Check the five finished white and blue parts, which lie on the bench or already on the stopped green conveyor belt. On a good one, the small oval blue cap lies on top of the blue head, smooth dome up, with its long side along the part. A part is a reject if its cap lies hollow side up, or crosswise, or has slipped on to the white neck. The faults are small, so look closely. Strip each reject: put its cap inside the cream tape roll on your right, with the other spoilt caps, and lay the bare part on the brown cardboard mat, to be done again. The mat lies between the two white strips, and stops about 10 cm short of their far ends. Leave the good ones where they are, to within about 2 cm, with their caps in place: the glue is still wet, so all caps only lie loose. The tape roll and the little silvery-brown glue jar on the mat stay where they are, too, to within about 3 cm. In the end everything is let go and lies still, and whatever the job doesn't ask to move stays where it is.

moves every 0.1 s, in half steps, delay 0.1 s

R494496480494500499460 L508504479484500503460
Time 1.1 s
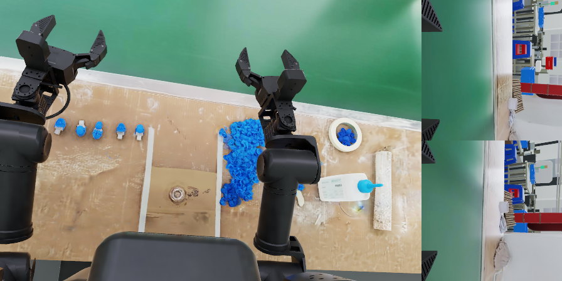C573 R576682357495528596600501505107e574676210 L461688364523529593597498476108e435679220

R490492461486498499460 L514508460471498507460
R482482439480498498460e537494485 L526496439457498512460e486494540
R483476425476498496460e539492492 L533498425445500513460e503492578
R475474402467494495460 L532488415441502518460
R488478437482496498469 L525484449463500511460
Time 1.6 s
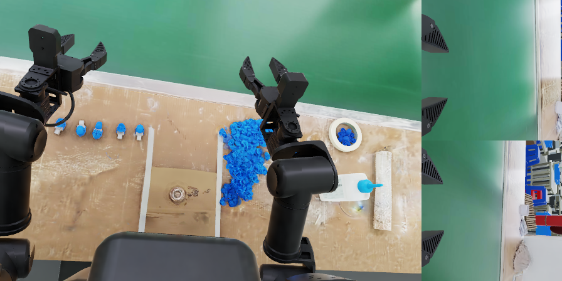C573 R572681342494547588600500507058e579675208 L466693351519561577598497479056e434678228

R488468437482498498481 L511498429450500519470e437450618
R488492391468496497492 L517502406434502522484e386414633
R488478431480498498500e596470533 L508498417444502519494e388418611
R503496399463498493500e632452538 L502506387422500525500e320344637
R504506371447482487500e705400543 L500520349420492526500e304320619
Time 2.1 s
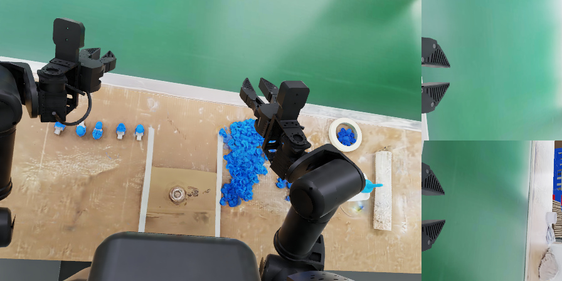C573 R567679327492561579600501510034e584673213 L476691343519575563597495477021e423670243

R509508338432466480500e753344547 L489546312416484530500e314314598
R525522311415454472500e770294553 L474582285423476533500e349340558
R545538289402448465500e755258563 L468594284437474532500e394376530
R566550287398450459500e715252564 L485578319460480522500e439420514
R587556295402456457500e662270561 L512546370483490510500e477454514
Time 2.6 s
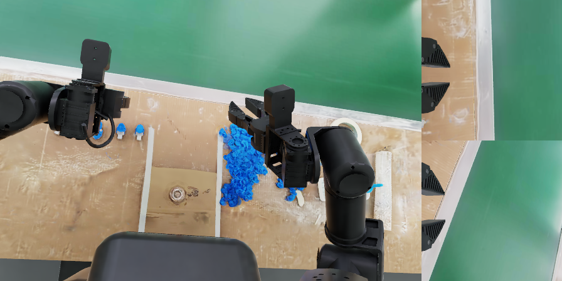C573 R558681309480579558594498535034e611656220 L482696311506595532599498488021e398646258

R593548337420468461500e605316546 L521520424494498503500
R579532394447482471500e553380531 L515510450496500502500
R537514464481492486500 L508504477e501486514
R505504493 L503500492
hold
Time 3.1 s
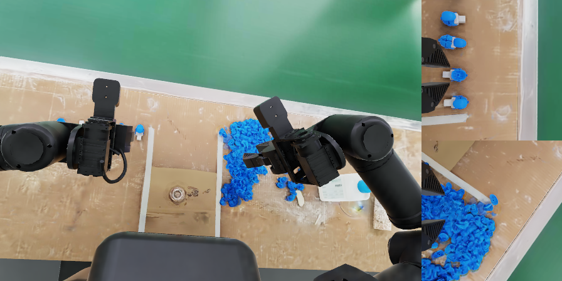C573 R570689283490598515584500554034e630628229 L485701296502597526600500491021e396640260

hold
hold
L499512492500502500500
L497524484500506500500
L497540486
L497550492e500498500
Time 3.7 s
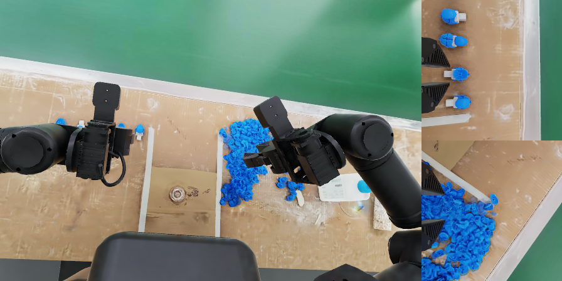C573 R570689283491599514584500555034e630627229 L485704295503596527599500489021e395640260

L498550496e502498504
L496544498
L498532500
L500528496
L502516498
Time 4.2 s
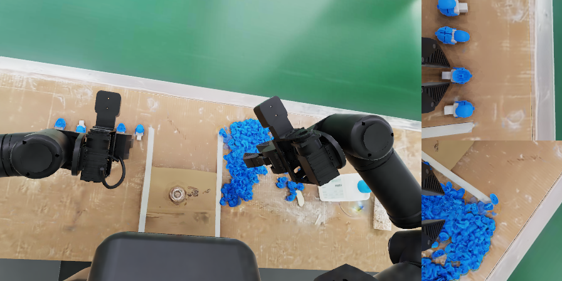C573 R570689283491599514584500555034e630627229 L485714294503596526599500489021e396641259

L500508496e501496506
L502502498e501494506
hold
hold
hold
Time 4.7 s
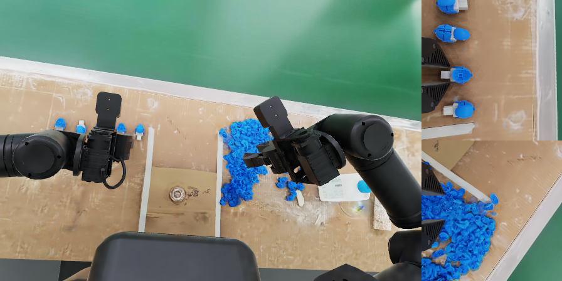C573 R570689283491599514584500555034e630627229 L485715294503596526599500489021e396640260

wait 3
L500502498500500500494
L500502498500500500494
L498502498500500500489
L498502498500500500490
L498502498500500500492
L498502498500500500493
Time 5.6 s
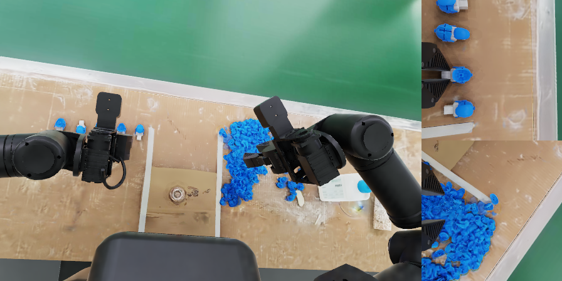C573 R570689283491599514584500555034e630627229 L485715294503596526599500489012e396640260

L498502498500500500495
L498502498498500502495
L497488494498500502504
L497472488
L501446494
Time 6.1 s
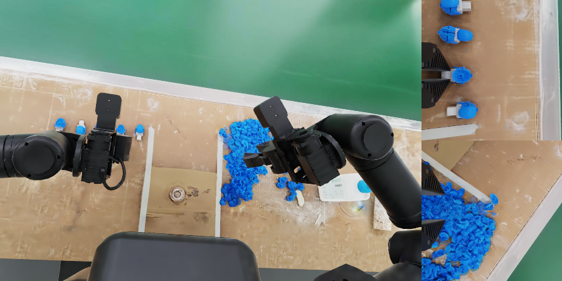C573 R570689283491599514584500555034e630627229 L484714292502597525599501489012e396640260

L505430506
L505450512
L505476512e497484508
L503492506e499488506
L503494506
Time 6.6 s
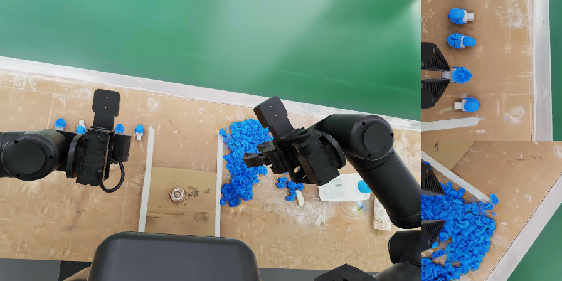C573 R570689283491599514584500555034e630627229 L484705291502597525599501489012e394637261

L503494506
L503492508
L503494506
L503494506
L503494506
L503494506
L503494506
L503494506
L502496504
hold
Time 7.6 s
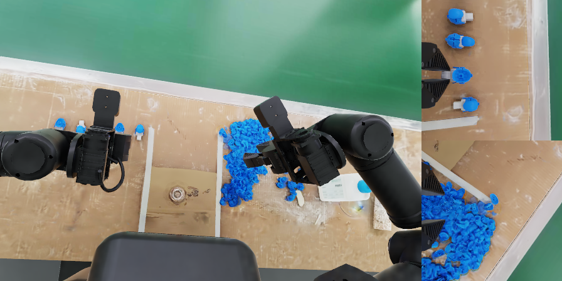C573 R570689283491599514584500555034e630627229 L484705292502597525599501489012e395636262

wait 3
L520498494502524498500
L539498484500550498500
L545500482500560502500
L549500483502564502500
L548500481500566502500
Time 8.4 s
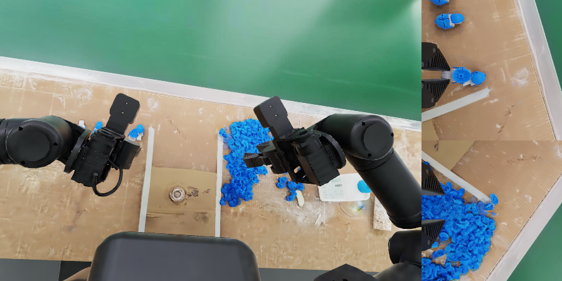C573 R570689283491599514584500555034e630627229 L493705288512597523589500455012e398633266

L547500486500566502500
L547500488502564500500
L547502486502564502500
L547502484502564502500
L549500483502564502500
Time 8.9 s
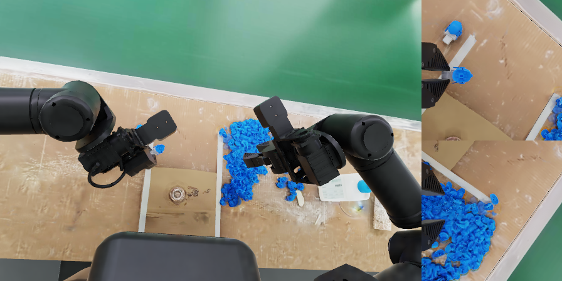C573 R570689283491599514584500555034e630627229 L505705282523597512547500412012e410630278

L549498485500564500500
L553496483500566500500
L551496483502564500500e563466534
L552494477502564500500e560438537
L544498478502568502500
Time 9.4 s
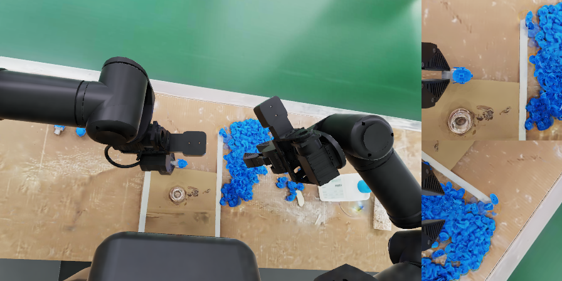C573 R570689283491599514584500555034e630627229 L519705278527596497489500401012e427626286

L542502474500568504500
L536508481502566504500
L535512485502566502500
L527518489502566504500
L523522492502564504500
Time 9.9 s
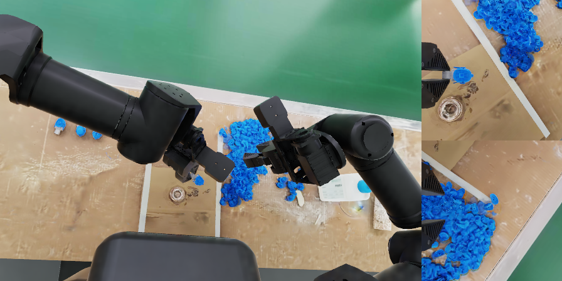C573 R570689283491599514584500555034e630627229 L532705271521596482433500426012e443611292

L524536494502540502500e544524498
L524548496502518502500e532552495
L517548486498506500500
L511538489
L500524498
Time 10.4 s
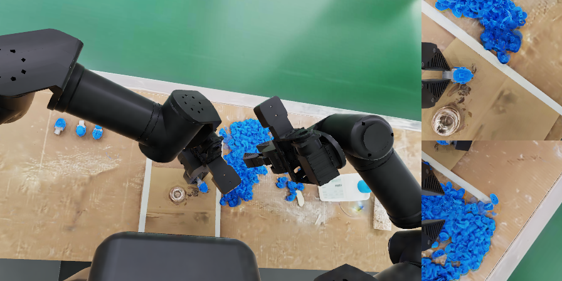C573 R570689283491599514584500555034e630627229 L537713270515597479416501446012e453614291

L500510496
hold
hold
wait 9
R500500500500500500493 L500502500500500500514
R500498500500500500493 L500502500500500500509
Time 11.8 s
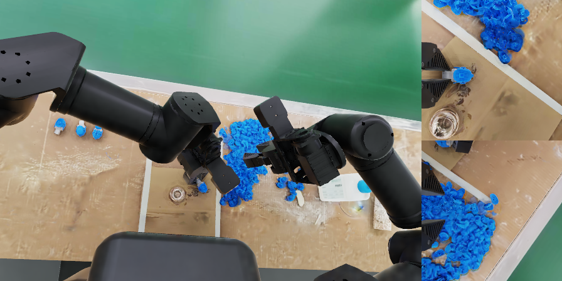C573 R570689283491599514584500555033e630627230 L537715269515597479416501446012e453615291

R485508489498500500495 L494484501500500500506
R470516479496500498500e501488512 L490466499e480500502
R444526461492500497500e494494525 L471450511500506500500e458488504
R438530456493500493500 L455446512498512500500
R418538441489496493500 L420464528500522500500
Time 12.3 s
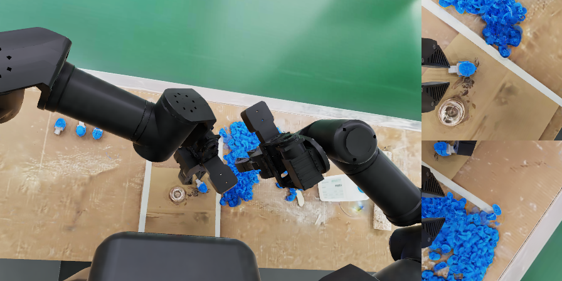C573 R563693279494599511585499553028e629627233 L533709270513596477414500449020e447614291

R409542434486496495500 L399482536502528498500
R416540438488496497500e460532548 L375500538500530502500
R429534446489498495500e467508551 L371500536500532502500e402490481
R450522464493498495500 L369502540500530502500e405498475
R461516473496496496500 L373502538500528500500
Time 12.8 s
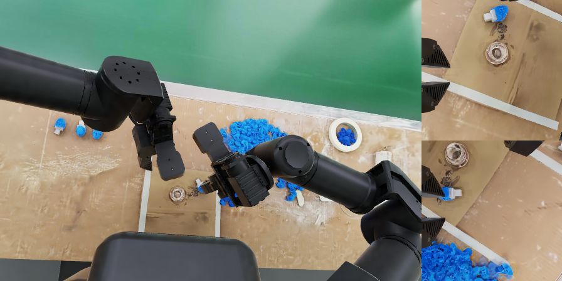C573 R545702265499600502585500553028e621635242 L505706278507597475403500475020e426608289

R479508486 L373502538500530500500
R491502495 L371500540500530502500
Re505472516 L371500542502530502500
Re508464519 L373500542502530500500e447504469
R502496504 L381500539500528500500e455510472
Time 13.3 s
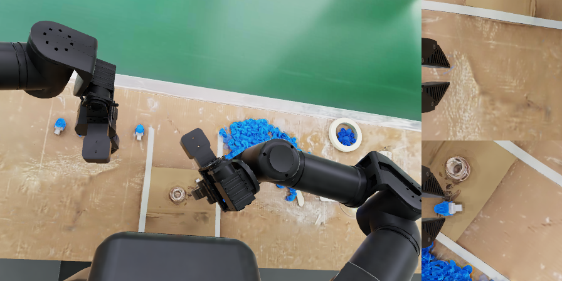C573 R541704262500600500584500554028e618634247 L473706287499597474400500505020e409606282

L393502536500524500500
L412500530500520500500
Re505470514 L424498525500516500500
Re506464518 L444498519502512500500
R505498506 L457498516502508500500
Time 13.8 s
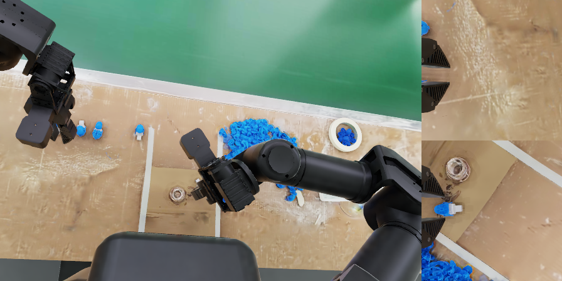C573 R541704262500600500584500554028e619630250 L449707293494596474403500525020e402608278

L481498510
L495496509
L500496504
L500496504
L500496504
L500496504
L502496504
L502496504
L500498504
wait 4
R500516498500496500500 L502512502
R500530496500492500500 L502524500500502500500
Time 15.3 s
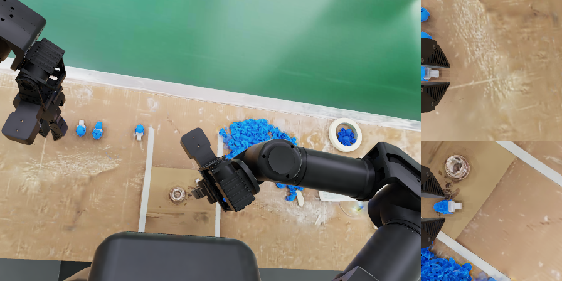C573 R541704263500600501584500555028e619627251 L445707295493597475404500528020e401608277

R499534494498494500500 L502532496498504500500
R500528496e497494508 L502534496
R502516498e499484512 L502528498500502500500
R504504504 L502522496
L504512498
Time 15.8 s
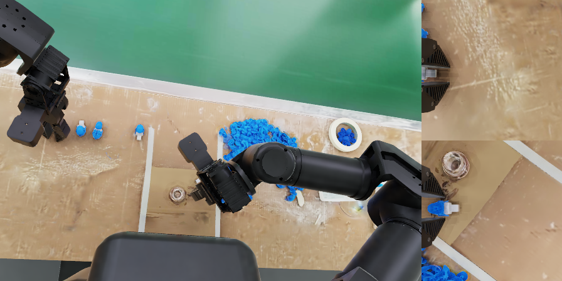C573 R541710262500600500582500557028e618627252 L445714295493597475405500530020e403611278

L502504498
hold
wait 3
R500500500500500500494 L502502498500502500494
R500500500500500500494 L502502498500502500494
R500500500500500500488 L502502498500500500490
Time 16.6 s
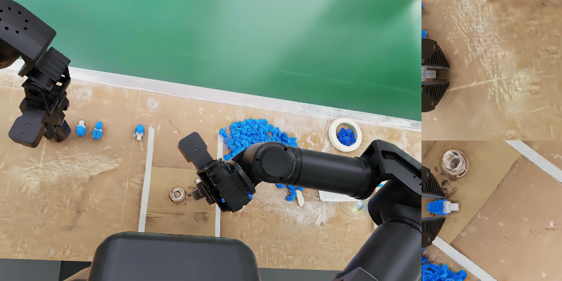C573 R541710262500600500582500557026e618627252 L445715295493597476405500530018e404612278

R500500500500500500488 L500502498498500500491
R500500500500500500488 L500502498498500500492
R500500500500500500490 L500502498500500500493
R500500500500500500491 L500502496500500500495
R500500500500500500494 L500502496500500500495
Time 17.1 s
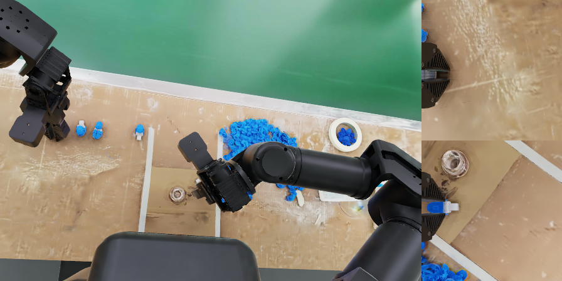C573 R541710262500600500582500557015e618627252 L445715295493597476405501531011e404611279

R500500500500500500494 L498502498498500500504
R502492500500500500504 L495486492
R506482501 L495472486
R514468505 L495450492
R521460508 L498438496
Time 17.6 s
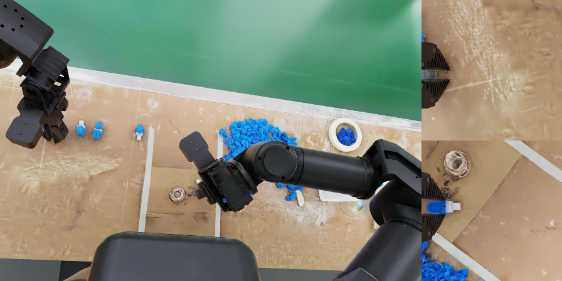C573 R542708262500600499582500557015e619625252 L445711294493596474405501530012e402610278

R515472509e512468499 L498460500
R505488506e504480504 L496488500
L496500498
hold
hold
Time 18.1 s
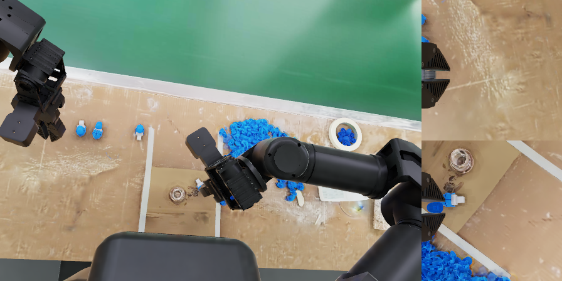C573 R544703263500600500582500557015e622620251 L445704293493597475405501531012e400606277

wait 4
R521492508 L517500490500494502500
R541486514 L538500480500488502500
R565482528 L561498466500482500500
R580482537500504498500 L576498459500478498500
R599486549498510496500 L594498449500474498500
R611492554496512496500 L605498442500470500500
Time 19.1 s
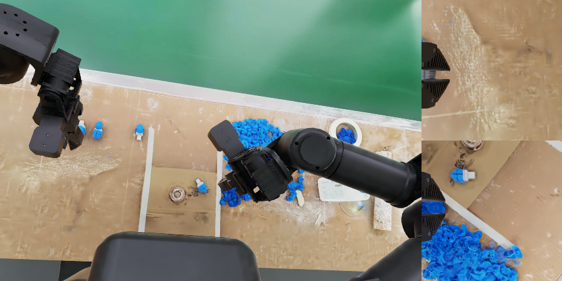C573 R558700267500600498582501557015e628615244 L458704287497597475401500514012e401607277

R622496559495512494500 L616498433500470500500
R624498559495512494500 L620496433500468498500e530528519
R624500559496512496500 L622496430498468498500e538536523
R624498559495512494500 L622496428498468498500
R624498557493512495500 L624496430500468498500
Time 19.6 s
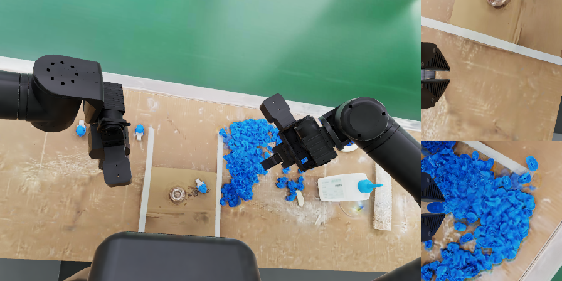C573 R588700280503600492587501550015e632609237 L487704273504597475402499482012e409611281

R622498557494512497500 L622496430500468498500
R613498554496512496500 L622496430498468498500
R605496550496510496500 L622494430498466498500
R590494542495508494500 L622494432500466496500e615572507
R580494537497506494500 L622494430500468496500e624580494
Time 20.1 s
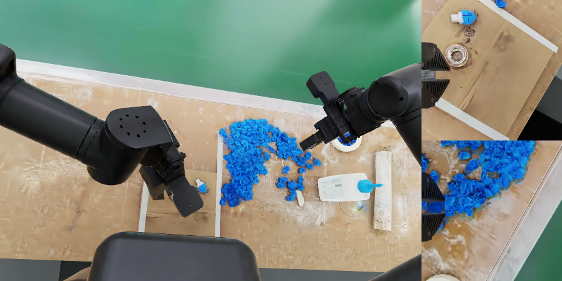C573 R617700292505599486591501542015e631605240 L518703257512597478413500451012e432621288

R559498527498504496500 L610504435498468498500
R544500518498504498500 L599514445498468498500
R523500510 L563538462498482498500
R508498503e497480508 L532556475
Re497478508 L509554493
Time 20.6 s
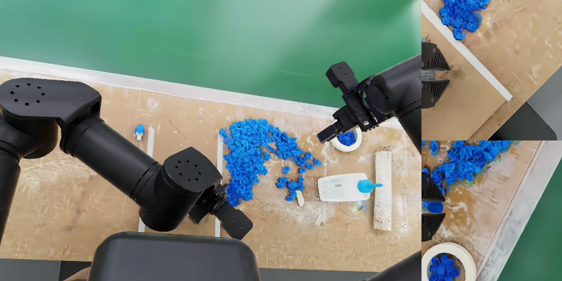C573 R628700297506599484592501539015e630603243 L540708246518597482426501432012e456637284

R506496503 L503540494
R504498504 L502520496
L502508496
L502502496
L502502496
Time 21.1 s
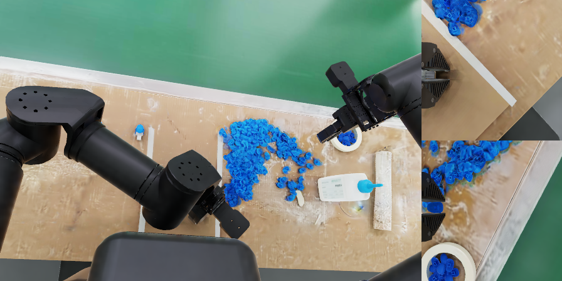C573 R628700298507599484592500539015e629600244 L541715245518597481426500432012e456641282

L502502496
L502502496
L502502496
L502502496
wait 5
R521502506 L502500496500500500514
R541504514498500498500 L502500496500500500508
R566504520 L500480498498500500506
R577506527 L498460500
R589510528496502498500 L479444516502506498500
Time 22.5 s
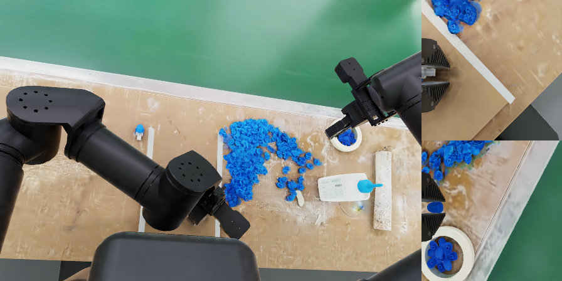C573 R638701302507598484592500539015e628600247 L540713244517597481426499432019e454639283

R591516528494502497500e472504543 L456442526502510498500
R574530521496500496500 L422460545502516498500
R555544511 L401480555500522498500
R530544501 L381492563502524502500
R514538497 L378492566502526502500
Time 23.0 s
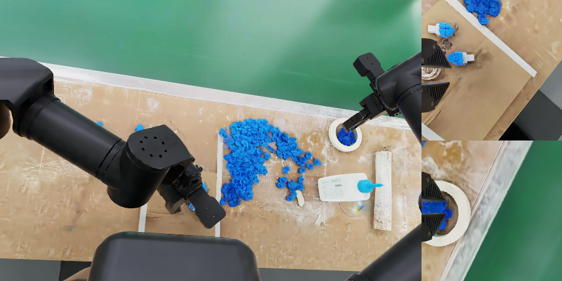C573 R655707308507598482592500539015e622603254 L523704253515596478418500443019e436627287

R502522498 L376492566502526500500
R498508498 L376494568502524500500
L374494566502522502500
L376492566502522502500
L376492566502524500500e418486443
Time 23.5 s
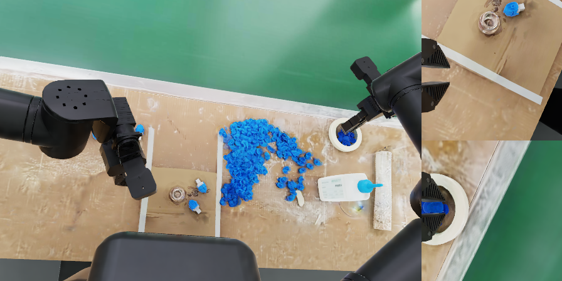C573 R656711308508598481592500539015e621605256 L491702268510596475406500465019e406614280

L378494568502524500500e433494446
L380494567500522500500
L380492569500522500500
L382492569502520502500
L387494563502520502500
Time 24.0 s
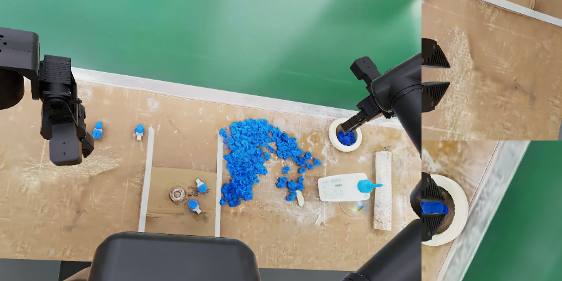C573 R656711308508598481592500539015e621605256 L460700284504596473401501488019e392611269

L405496553502518500500
L416496548502514502500
L437496536502510502500e500508498
L452496529500508500500e500510500
L477498514
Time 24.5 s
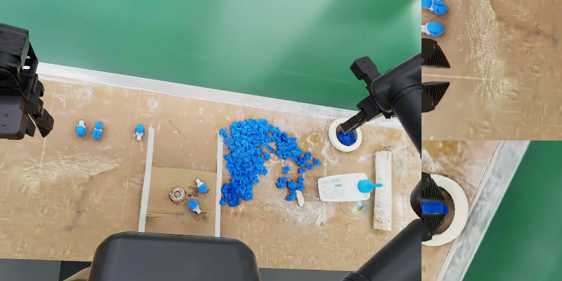C573 R656711308508598481592500539015e621605256 L439699295499597474400500503019e390611267

L495500507
L504500502
hold
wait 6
R500500500500500498514
R500500500500500498512
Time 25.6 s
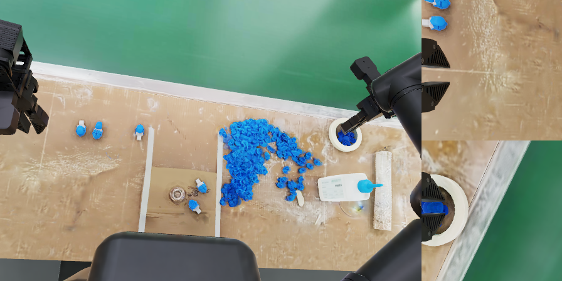C573 R656711307508598481592500539016e621605255 L437699296499596474400501504019e391611267

R494482501500500500510
R488462501
R468446503502502502500
R448442503502504502500
R410460506504508504500
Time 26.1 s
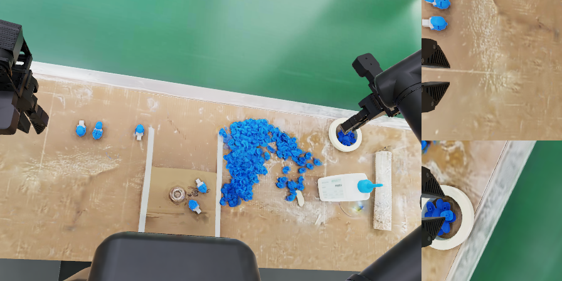C573 R651704306508598480593500537026e623602254 L437699296499596474400501504019e391611267

R384480509506510503500
R368494506507510505500
R362498503505512506500
R358500503505514508500
R354500504505514508500
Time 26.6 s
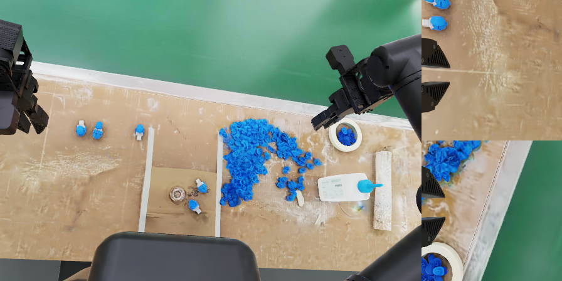C573 R622700307504599484596501528026e623602254 L437699296499596474400501504019e391611267

R347500500505516508500
R337498501507518505500
R333498496504520504500
R338500491502518504500
R356504489502512504500
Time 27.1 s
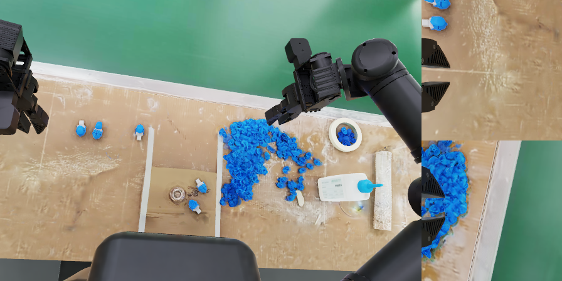C573 R586699308497599490599505513026e621604256 L437699296499596474400501504019e391611267

R367502494504512502500
R361502495502512504500
R361502495502512504500
R365504495504512504500e459536534
R361504493504512504500e453546535
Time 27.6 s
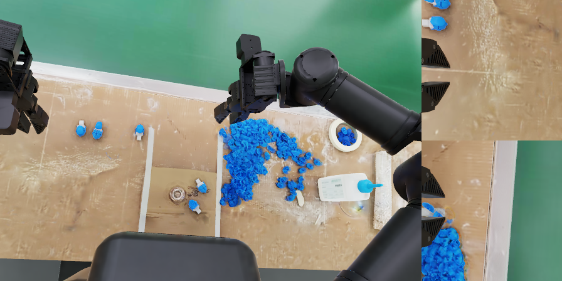C573 R551699308493600494600507500026e613606264 L437699296499596474400501504019e391611267

R355506491505512506500
R353504492505510506500
R357506491503510506500
R359508491502508504500e411550536
R361512493502506502500e400554531
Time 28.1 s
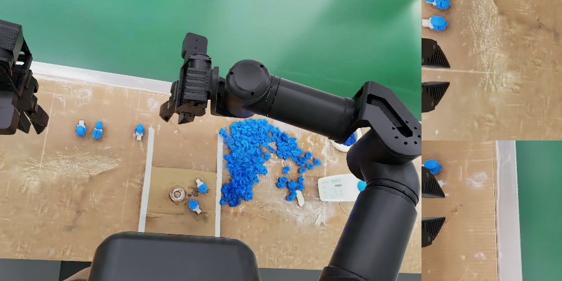C573 R516701307489599499599511489026e597615273 L437699296499596474400501504019e391611267

R357514491502508504500
R367512492502506504500
R379512493502506504500
R400512499502506502500
R413510498
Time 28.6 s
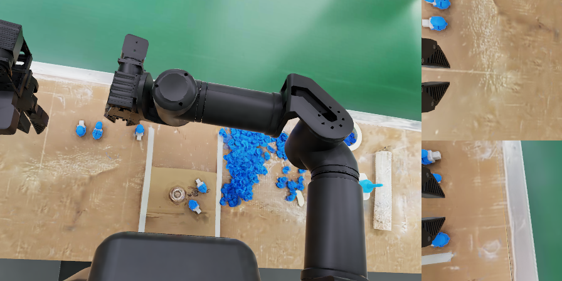C573 R484703305487599502598513483026e572623279 L437699296499596474400501504019e391611267

R438508500502504500500e441518495
R456506500e457516494
R476504498
R492500503
R500502504
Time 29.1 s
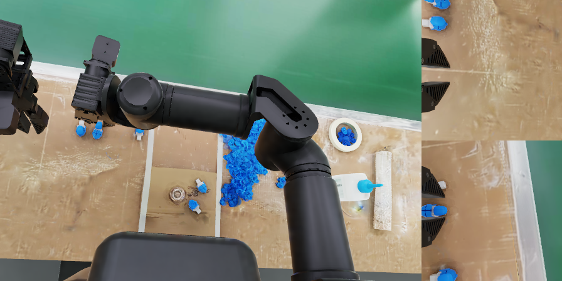C573 R471705304487599502597514482026e560626279 L437699296499596474400501504019e391611267

R500500504
R500500504
R500500504
R500500504
R500500504
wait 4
R500514500
R500526500
R502536498
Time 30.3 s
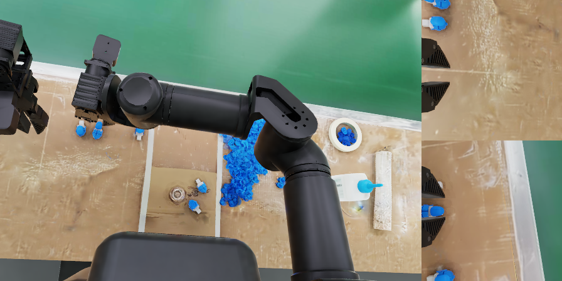C573 R472706305486599503597514481026e559627279 L437699296500596474400501504019e391611267

R502536496
R502530496
R502524496
R500514498
R500506496
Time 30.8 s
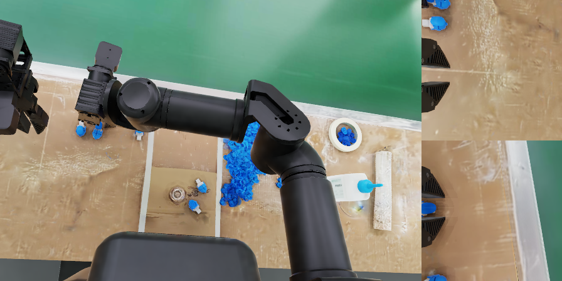C573 R472713305487599503597514481026e559629278 L437699296500596474400501504019e391611267

R500502496
R500502496
R500502496
R500502496
R500502496
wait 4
R500500500500500500494
R500500500500500500494
R500500500500500500488
R500500500500500500488
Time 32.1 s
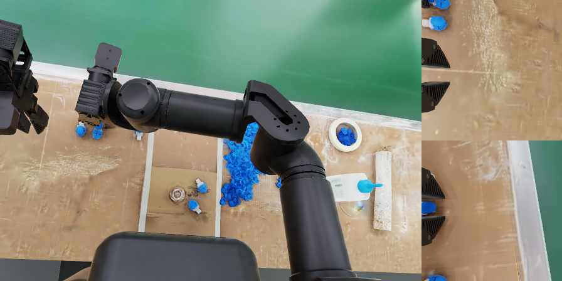C573 R472713305487599503597514481022e558629278 L437699296500596474400501504019e391611267

R500500500500500500488
R500500500500500500490
R500500500500500500494
R500500500500500500494
R500492500500500500494
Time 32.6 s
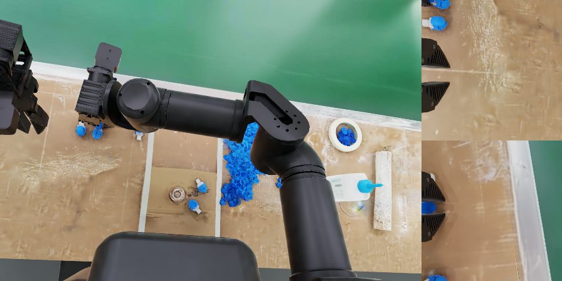C573 R472713305487599503597514481016e558629278 L437699296500596474400501504019e391611267

R500482500500500500504
R500468502
R501458506
R501470506
R501486506
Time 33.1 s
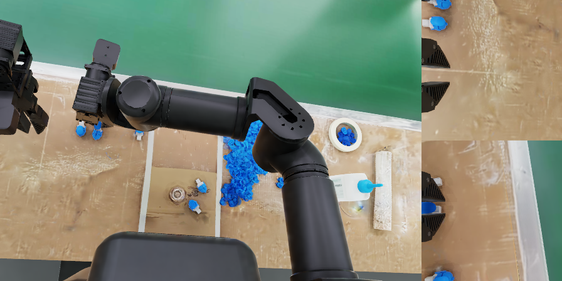C573 R472708304487599503597513482016e559627278 L437699296500596474400501504019e391611267

R502498502
hold
R502498502
R502498504
R502498504
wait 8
R522488500500498500500
R542478502
R569470504498494500500
R584468500498492498500
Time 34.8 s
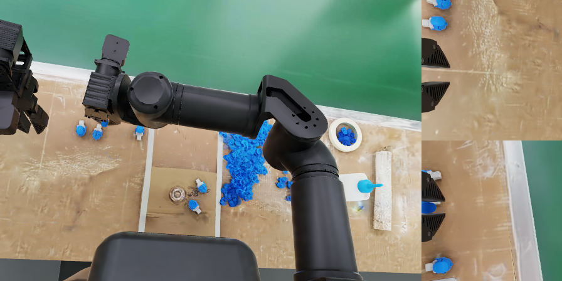C573 R478704305487599502598513482016e566626279 L437699296500596474400501504019e391611267

R611476504498490498500
R623484501496488498500
R635492505496488496500 L516502504500502500500
R637496505498486496500 L535506509500504500500
R639498505498488496500 L553510513500506500500
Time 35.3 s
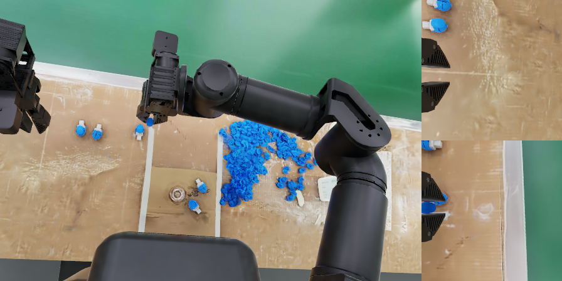C573 R508700306489599498599510492016e590620275 L439699297499596474400500505019e392612269

R641502501496488496500 L562514516500506500500
R641502501496488496500e578488455 L568514518500508500500
R641502503496488496500e568488453 L568514518500508500500
R641502505496490496500 L568514518500506500500
R641500507496490496500 L566514518500506500500
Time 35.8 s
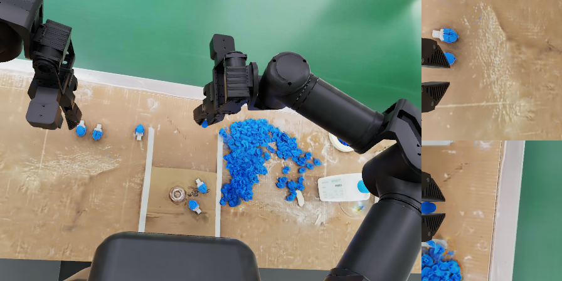C573 R543700306493599493600508504016e610616265 L455703301497596474401500512019e404614278

R643500507496488496500 L564514516500508500500
R643502507495488494500 L564514516500508500500e557524525
R643502505495490494500 L551512513e546522518
R641502503496490496500 L541510510500502500500
R641500505498490496500 L519504508
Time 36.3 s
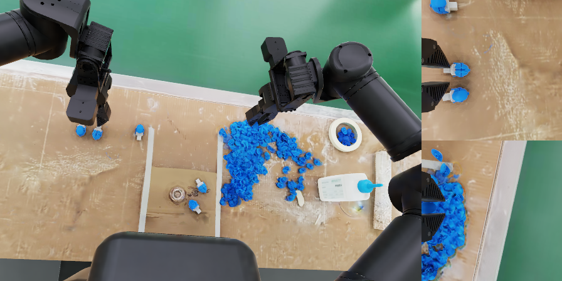C573 R579700307497599488599505515016e619611258 L470706305495596474402500518019e417618285

R639498507498490496500 L506500503
R637498505496490496500
R635498503496490496500
R649492504495486494500
R671492502493484493500e511446489
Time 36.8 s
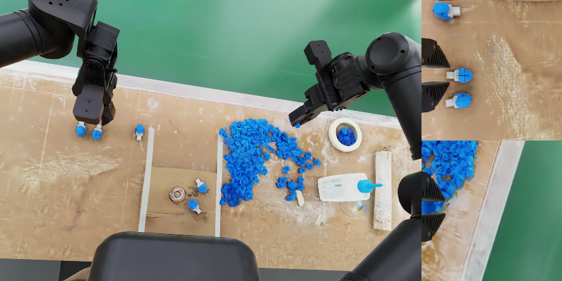C573 R610701309500599486597503524016e621607256 L472706305495597474402500518019e419618286

R687490501493482493500e511450489
R703488501491480493500e509458491
R700494495489478491500e504478496
R692504488489478491500e498498502
R641528483489486493500
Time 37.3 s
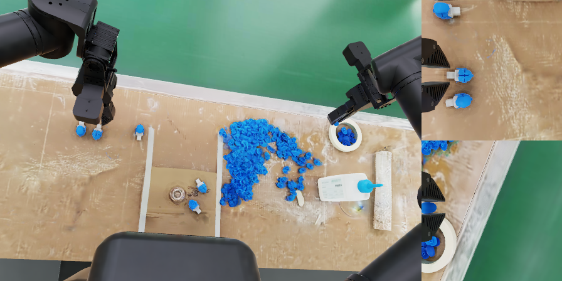C573 R644701312504599484594502535016e622601255 L472706305495597474402500518019e419618286

R585548484493496495500
R532550495
R519542492
R506524495
R500510496
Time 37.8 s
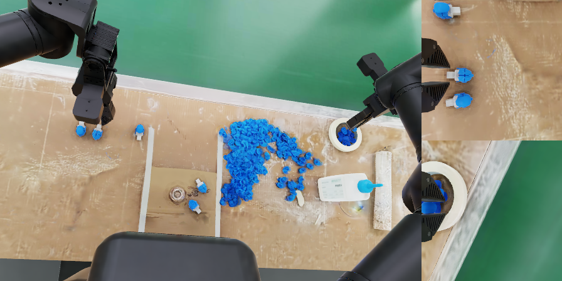C573 R660710310508598481592500539016e619607258 L472706305495597474402500518019e419618286

hold
hold
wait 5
R498500502500500500514
R498500502500500500512
R496482498500500500509
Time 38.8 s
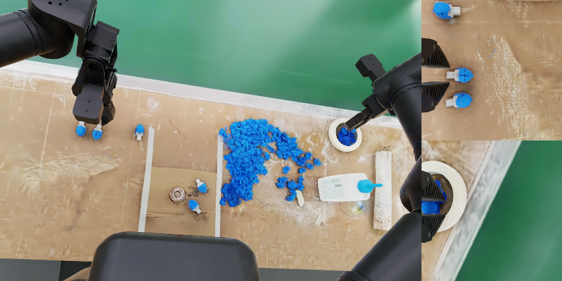C573 R660711310508598481592500539021e619607258 L472706305495597474402500518019e419618286

R491464495
R475448486
R458442480502498500500
R425458469504492502500
R402478457506490503500
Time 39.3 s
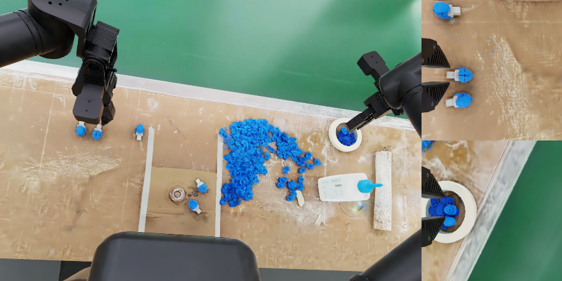C573 R653702306508598481592500540026e624601252 L472706305495597474402500518019e419618286

R381490449507488505500
R379494447507488505500
R374496445505488506500
R376498441505488506500
R378500441505488506500
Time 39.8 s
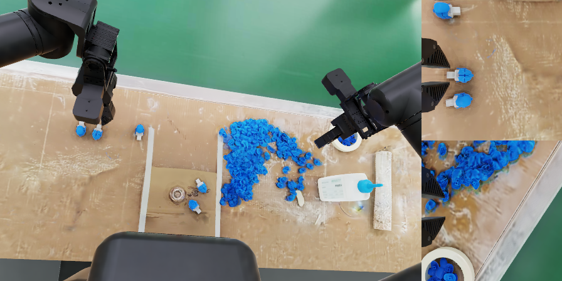C573 R624700293507599487588500548026e632600239 L472706305495597474402500518019e419618286

R382500439504488504500
R382500441504488504500
R382500441504488504500
R382504437502488504500
R379504435502488504500
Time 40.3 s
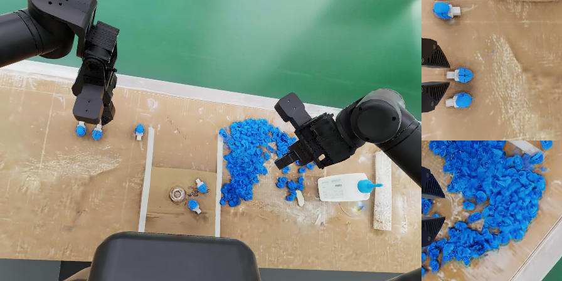C573 R592699279504600493583500556026e633602236 L472706305495597474402500518019e419618286

R379502435504488504500
R379502433504488504500
R379506433502486504500
R379508433502486504500e465536559
R390512436502488502500e458546562
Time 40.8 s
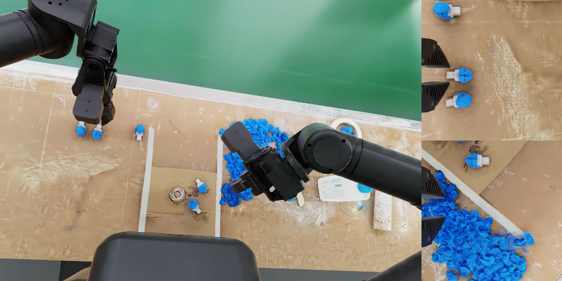C573 R562700265502600499578499563026e628605244 L472706305495597474402500518019e419618286

R394514436500490504500
R411512448498492502500
R427512455498494502500
R447510467
R461508471
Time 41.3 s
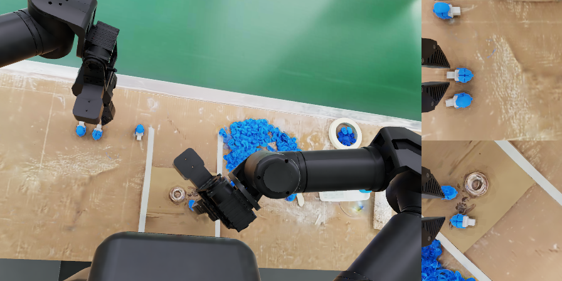C573 R539703254500600500575500566026e617614259 L472706305495597474402500518019e419618286

R481506486
R495502490e491496509
R502502496e497492506
hold
hold
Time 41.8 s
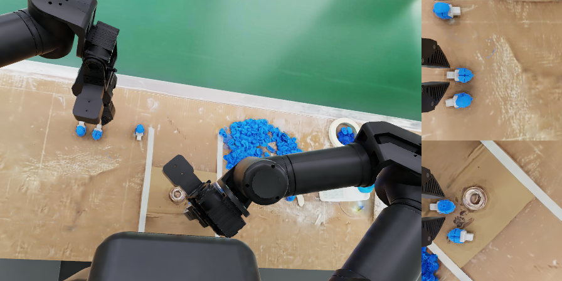C573 R535704251500600500574501567026e613616262 L472706305495597474402500518019e419618286

hold
hold
R498514500 L500514498
R496530500500504500500 L500528496
R498534498 L499536494
R502530496 L502536496
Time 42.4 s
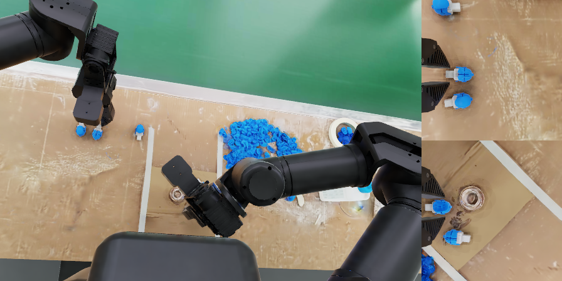C573 R535707251499600500575500566026e612617262 L472710305495597475402500517019e419620285

R502516498 L502528498
R502506500e495490509 L502522498
Re495488509 L502512500
R502500504 L502504498
hold
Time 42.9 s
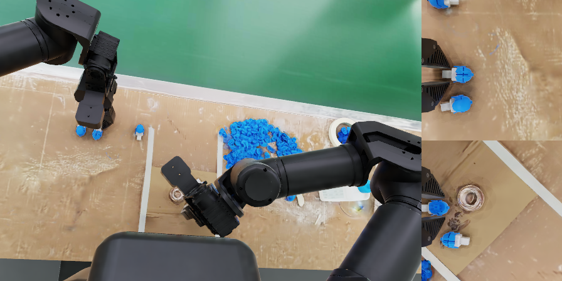C573 R535710251500600500575500566026e612618263 L472715305495597474402500517019e421623285

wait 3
R502502500500500500494 L502502500500500500494
R502502500500500500494 L502502500500500500494
R500500500502500500488 L500500500500500500490
R500500500502500500488 L500502500500500500491
R500500498500498500489 L500502500500500500492
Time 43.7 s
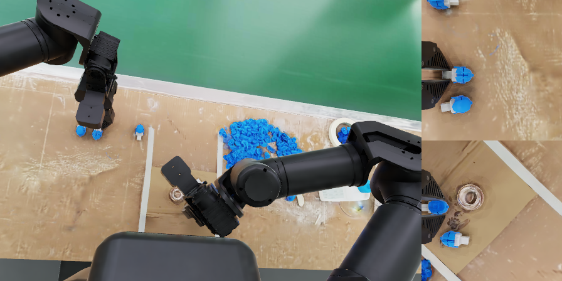C573 R535710251500600500575500566018e611618263 L472715305495597474402500518013e421623285

R500500498500498500491 L500502498500500500493
R500500498500500500494 L500502498500500500495
R500500500500500500494 L500502498500500500495
R504490500500500500504 L502486504500500500504
R506482499 L503470510
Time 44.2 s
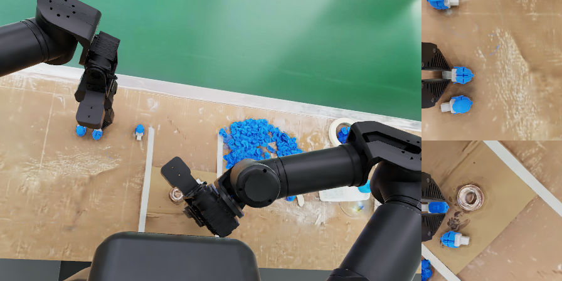C573 R535710251500600500575500566015e612617263 L472715305495597474402500518011e421622285

R514468505 L501448512
R521460508 L501438510
R513474509 L499460508
R505490506 L498486504
hold
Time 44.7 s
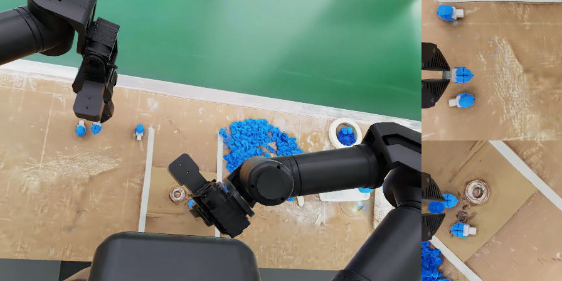C573 R538704252500600500575500566015e615613261 L472705306495597474402500518011e419618286

hold
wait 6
R519494510 L509492487500498500500
R540488520498502500500 L518484474500496500500
R563484532 L528488459500488498500
R578484543500506498500 L533494449500478498500
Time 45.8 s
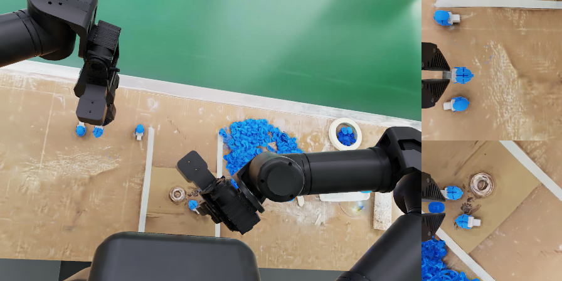C573 R543702253499600499575501566015e620610256 L474703303496597474401500514012e417617285

R599488553498510496500 L540498438500476498500
R612492558496512496500 L546500431500476498500
R620496563497514494500 L547500427500476498500
R622498563497514494500 L547502423498476498500
R624498563496514496500 L549502421498476498500
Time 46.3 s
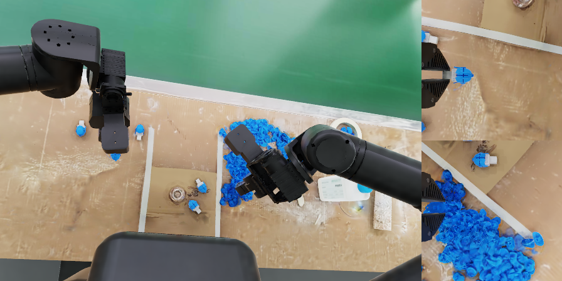C573 R570700265502600495579501561015e631604241 L484703288502597475401500490012e410617281

R625498565496514496500 L551502419500476498500
R624498563495514494500 L551502419500474498500e499532492
R624498561496514496500 L549502419498474498500e508538495
R624498561496514496500 L551502419498474498500
R624498559495514494500 L555502419500476498500
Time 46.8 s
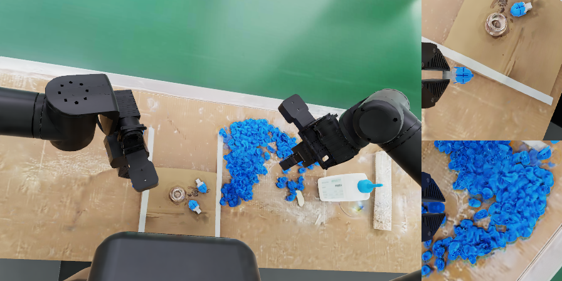C573 R601700280505599490585501553015e633602235 L496704270509597476407500464012e410623280

R620500555496512496500 L552504417500476498500
R618500555494512497500 L551506419500474498500
R619500553494512497500 L547512427498474498500
R619500553493512495500 L544520432498474498500
R611510546493512495500 L532532451500486498500
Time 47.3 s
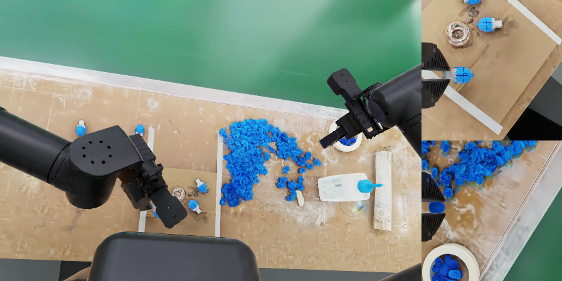C573 R632700295506599484590501544015e631601239 L508706252514597480419500442012e420633281

R600518543495510494500 L523540462
R577536529496506496500 L510540481
R556550519 L505534489
R533548505 L502518496
R520540498 L502506498
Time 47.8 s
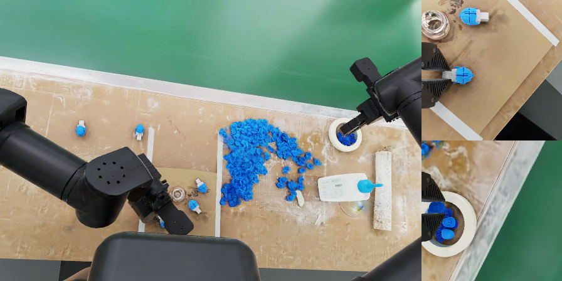C573 R652707304507598482592500539015e626602250 L512714246516597480421500439012e425640280

R508524497 L504502498
R502510498 L504502498
L502502498
L502502498
L502502498
L502502498
L502502498
L502502498
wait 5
R500500500500500500514 L502502498498500500514
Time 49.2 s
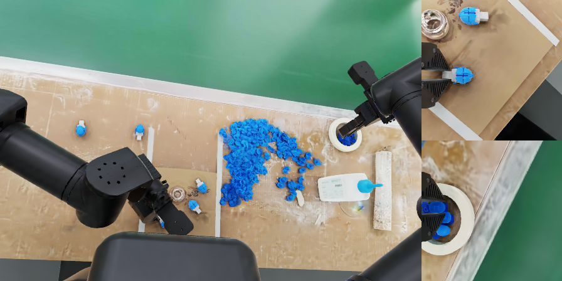C573 R653710304508598481592500539015e624605251 L512715246516597480421501439012e425640280

R500498500500500500512 L502502498498500500509
R500484500500500500510 L496482500500498500506
R500470500 L492464501
R502450496 L479446516
R503440488 L463440530
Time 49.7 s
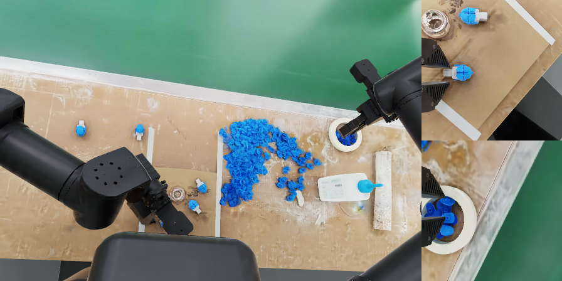C573 R653707304507598480592501539026e625603250 L510711245516597479421500439020e422638279

R502440480 L434450546
R501446472 L415462558
R501458472 L398472568
R502468478 L394474570
R501484488 L390476573
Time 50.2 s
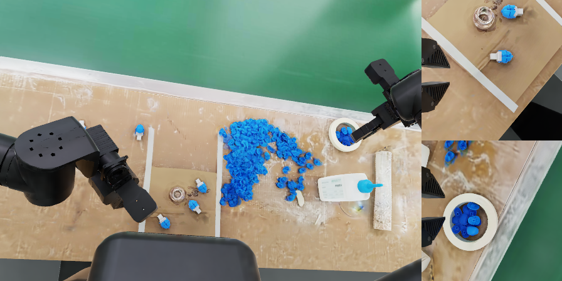C573 R653694298508598481592501539026e630597242 L490701257516596479420500439020e399625271

R502494496 L390476575
L394476572
L400478570
L417480558
L428484551
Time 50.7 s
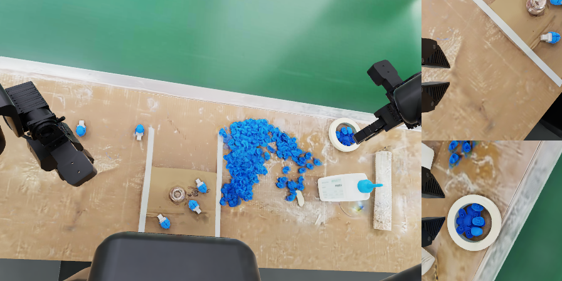C573 R653693297507598481592501539026e631596240 L464696272516596479421500439020e380615252

L447486539
L459488534
L480492520
L493494511
L500494504
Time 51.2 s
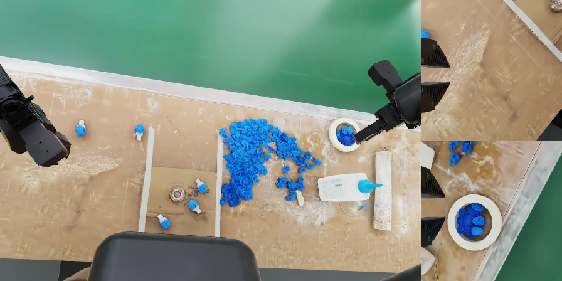C573 R654693296508598481592500539026e631596240 L453695279516596479421500439020e377612246

L500494504
L500496504
L500496504
L500496502
L500496502
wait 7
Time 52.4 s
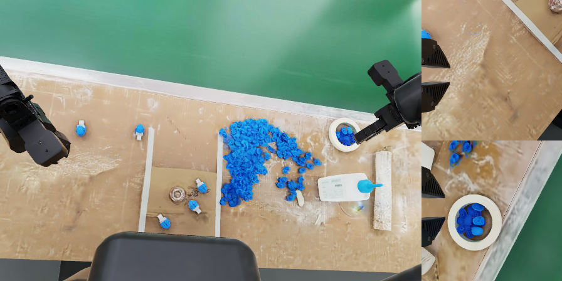C573 R654693296508598481592500539026e631596240 L453694280516597480421501439020e377612246

hold
hold
hold
hold
hold
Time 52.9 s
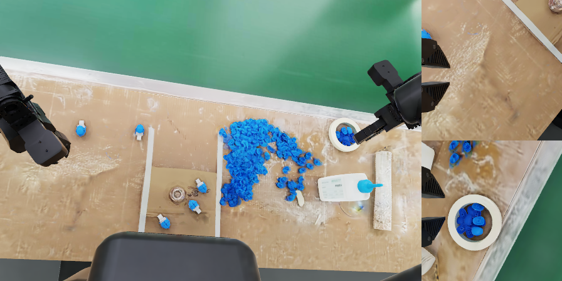C573 R654693296508598481592500539026e631596240 L453694280516597480421501439020e377612246

hold
hold
hold
hold
hold
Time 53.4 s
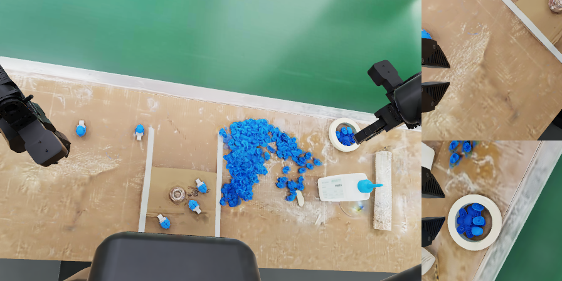C573 R654693296508598481592500539026e631596240 L453694280516597480421501439020e377612246

done
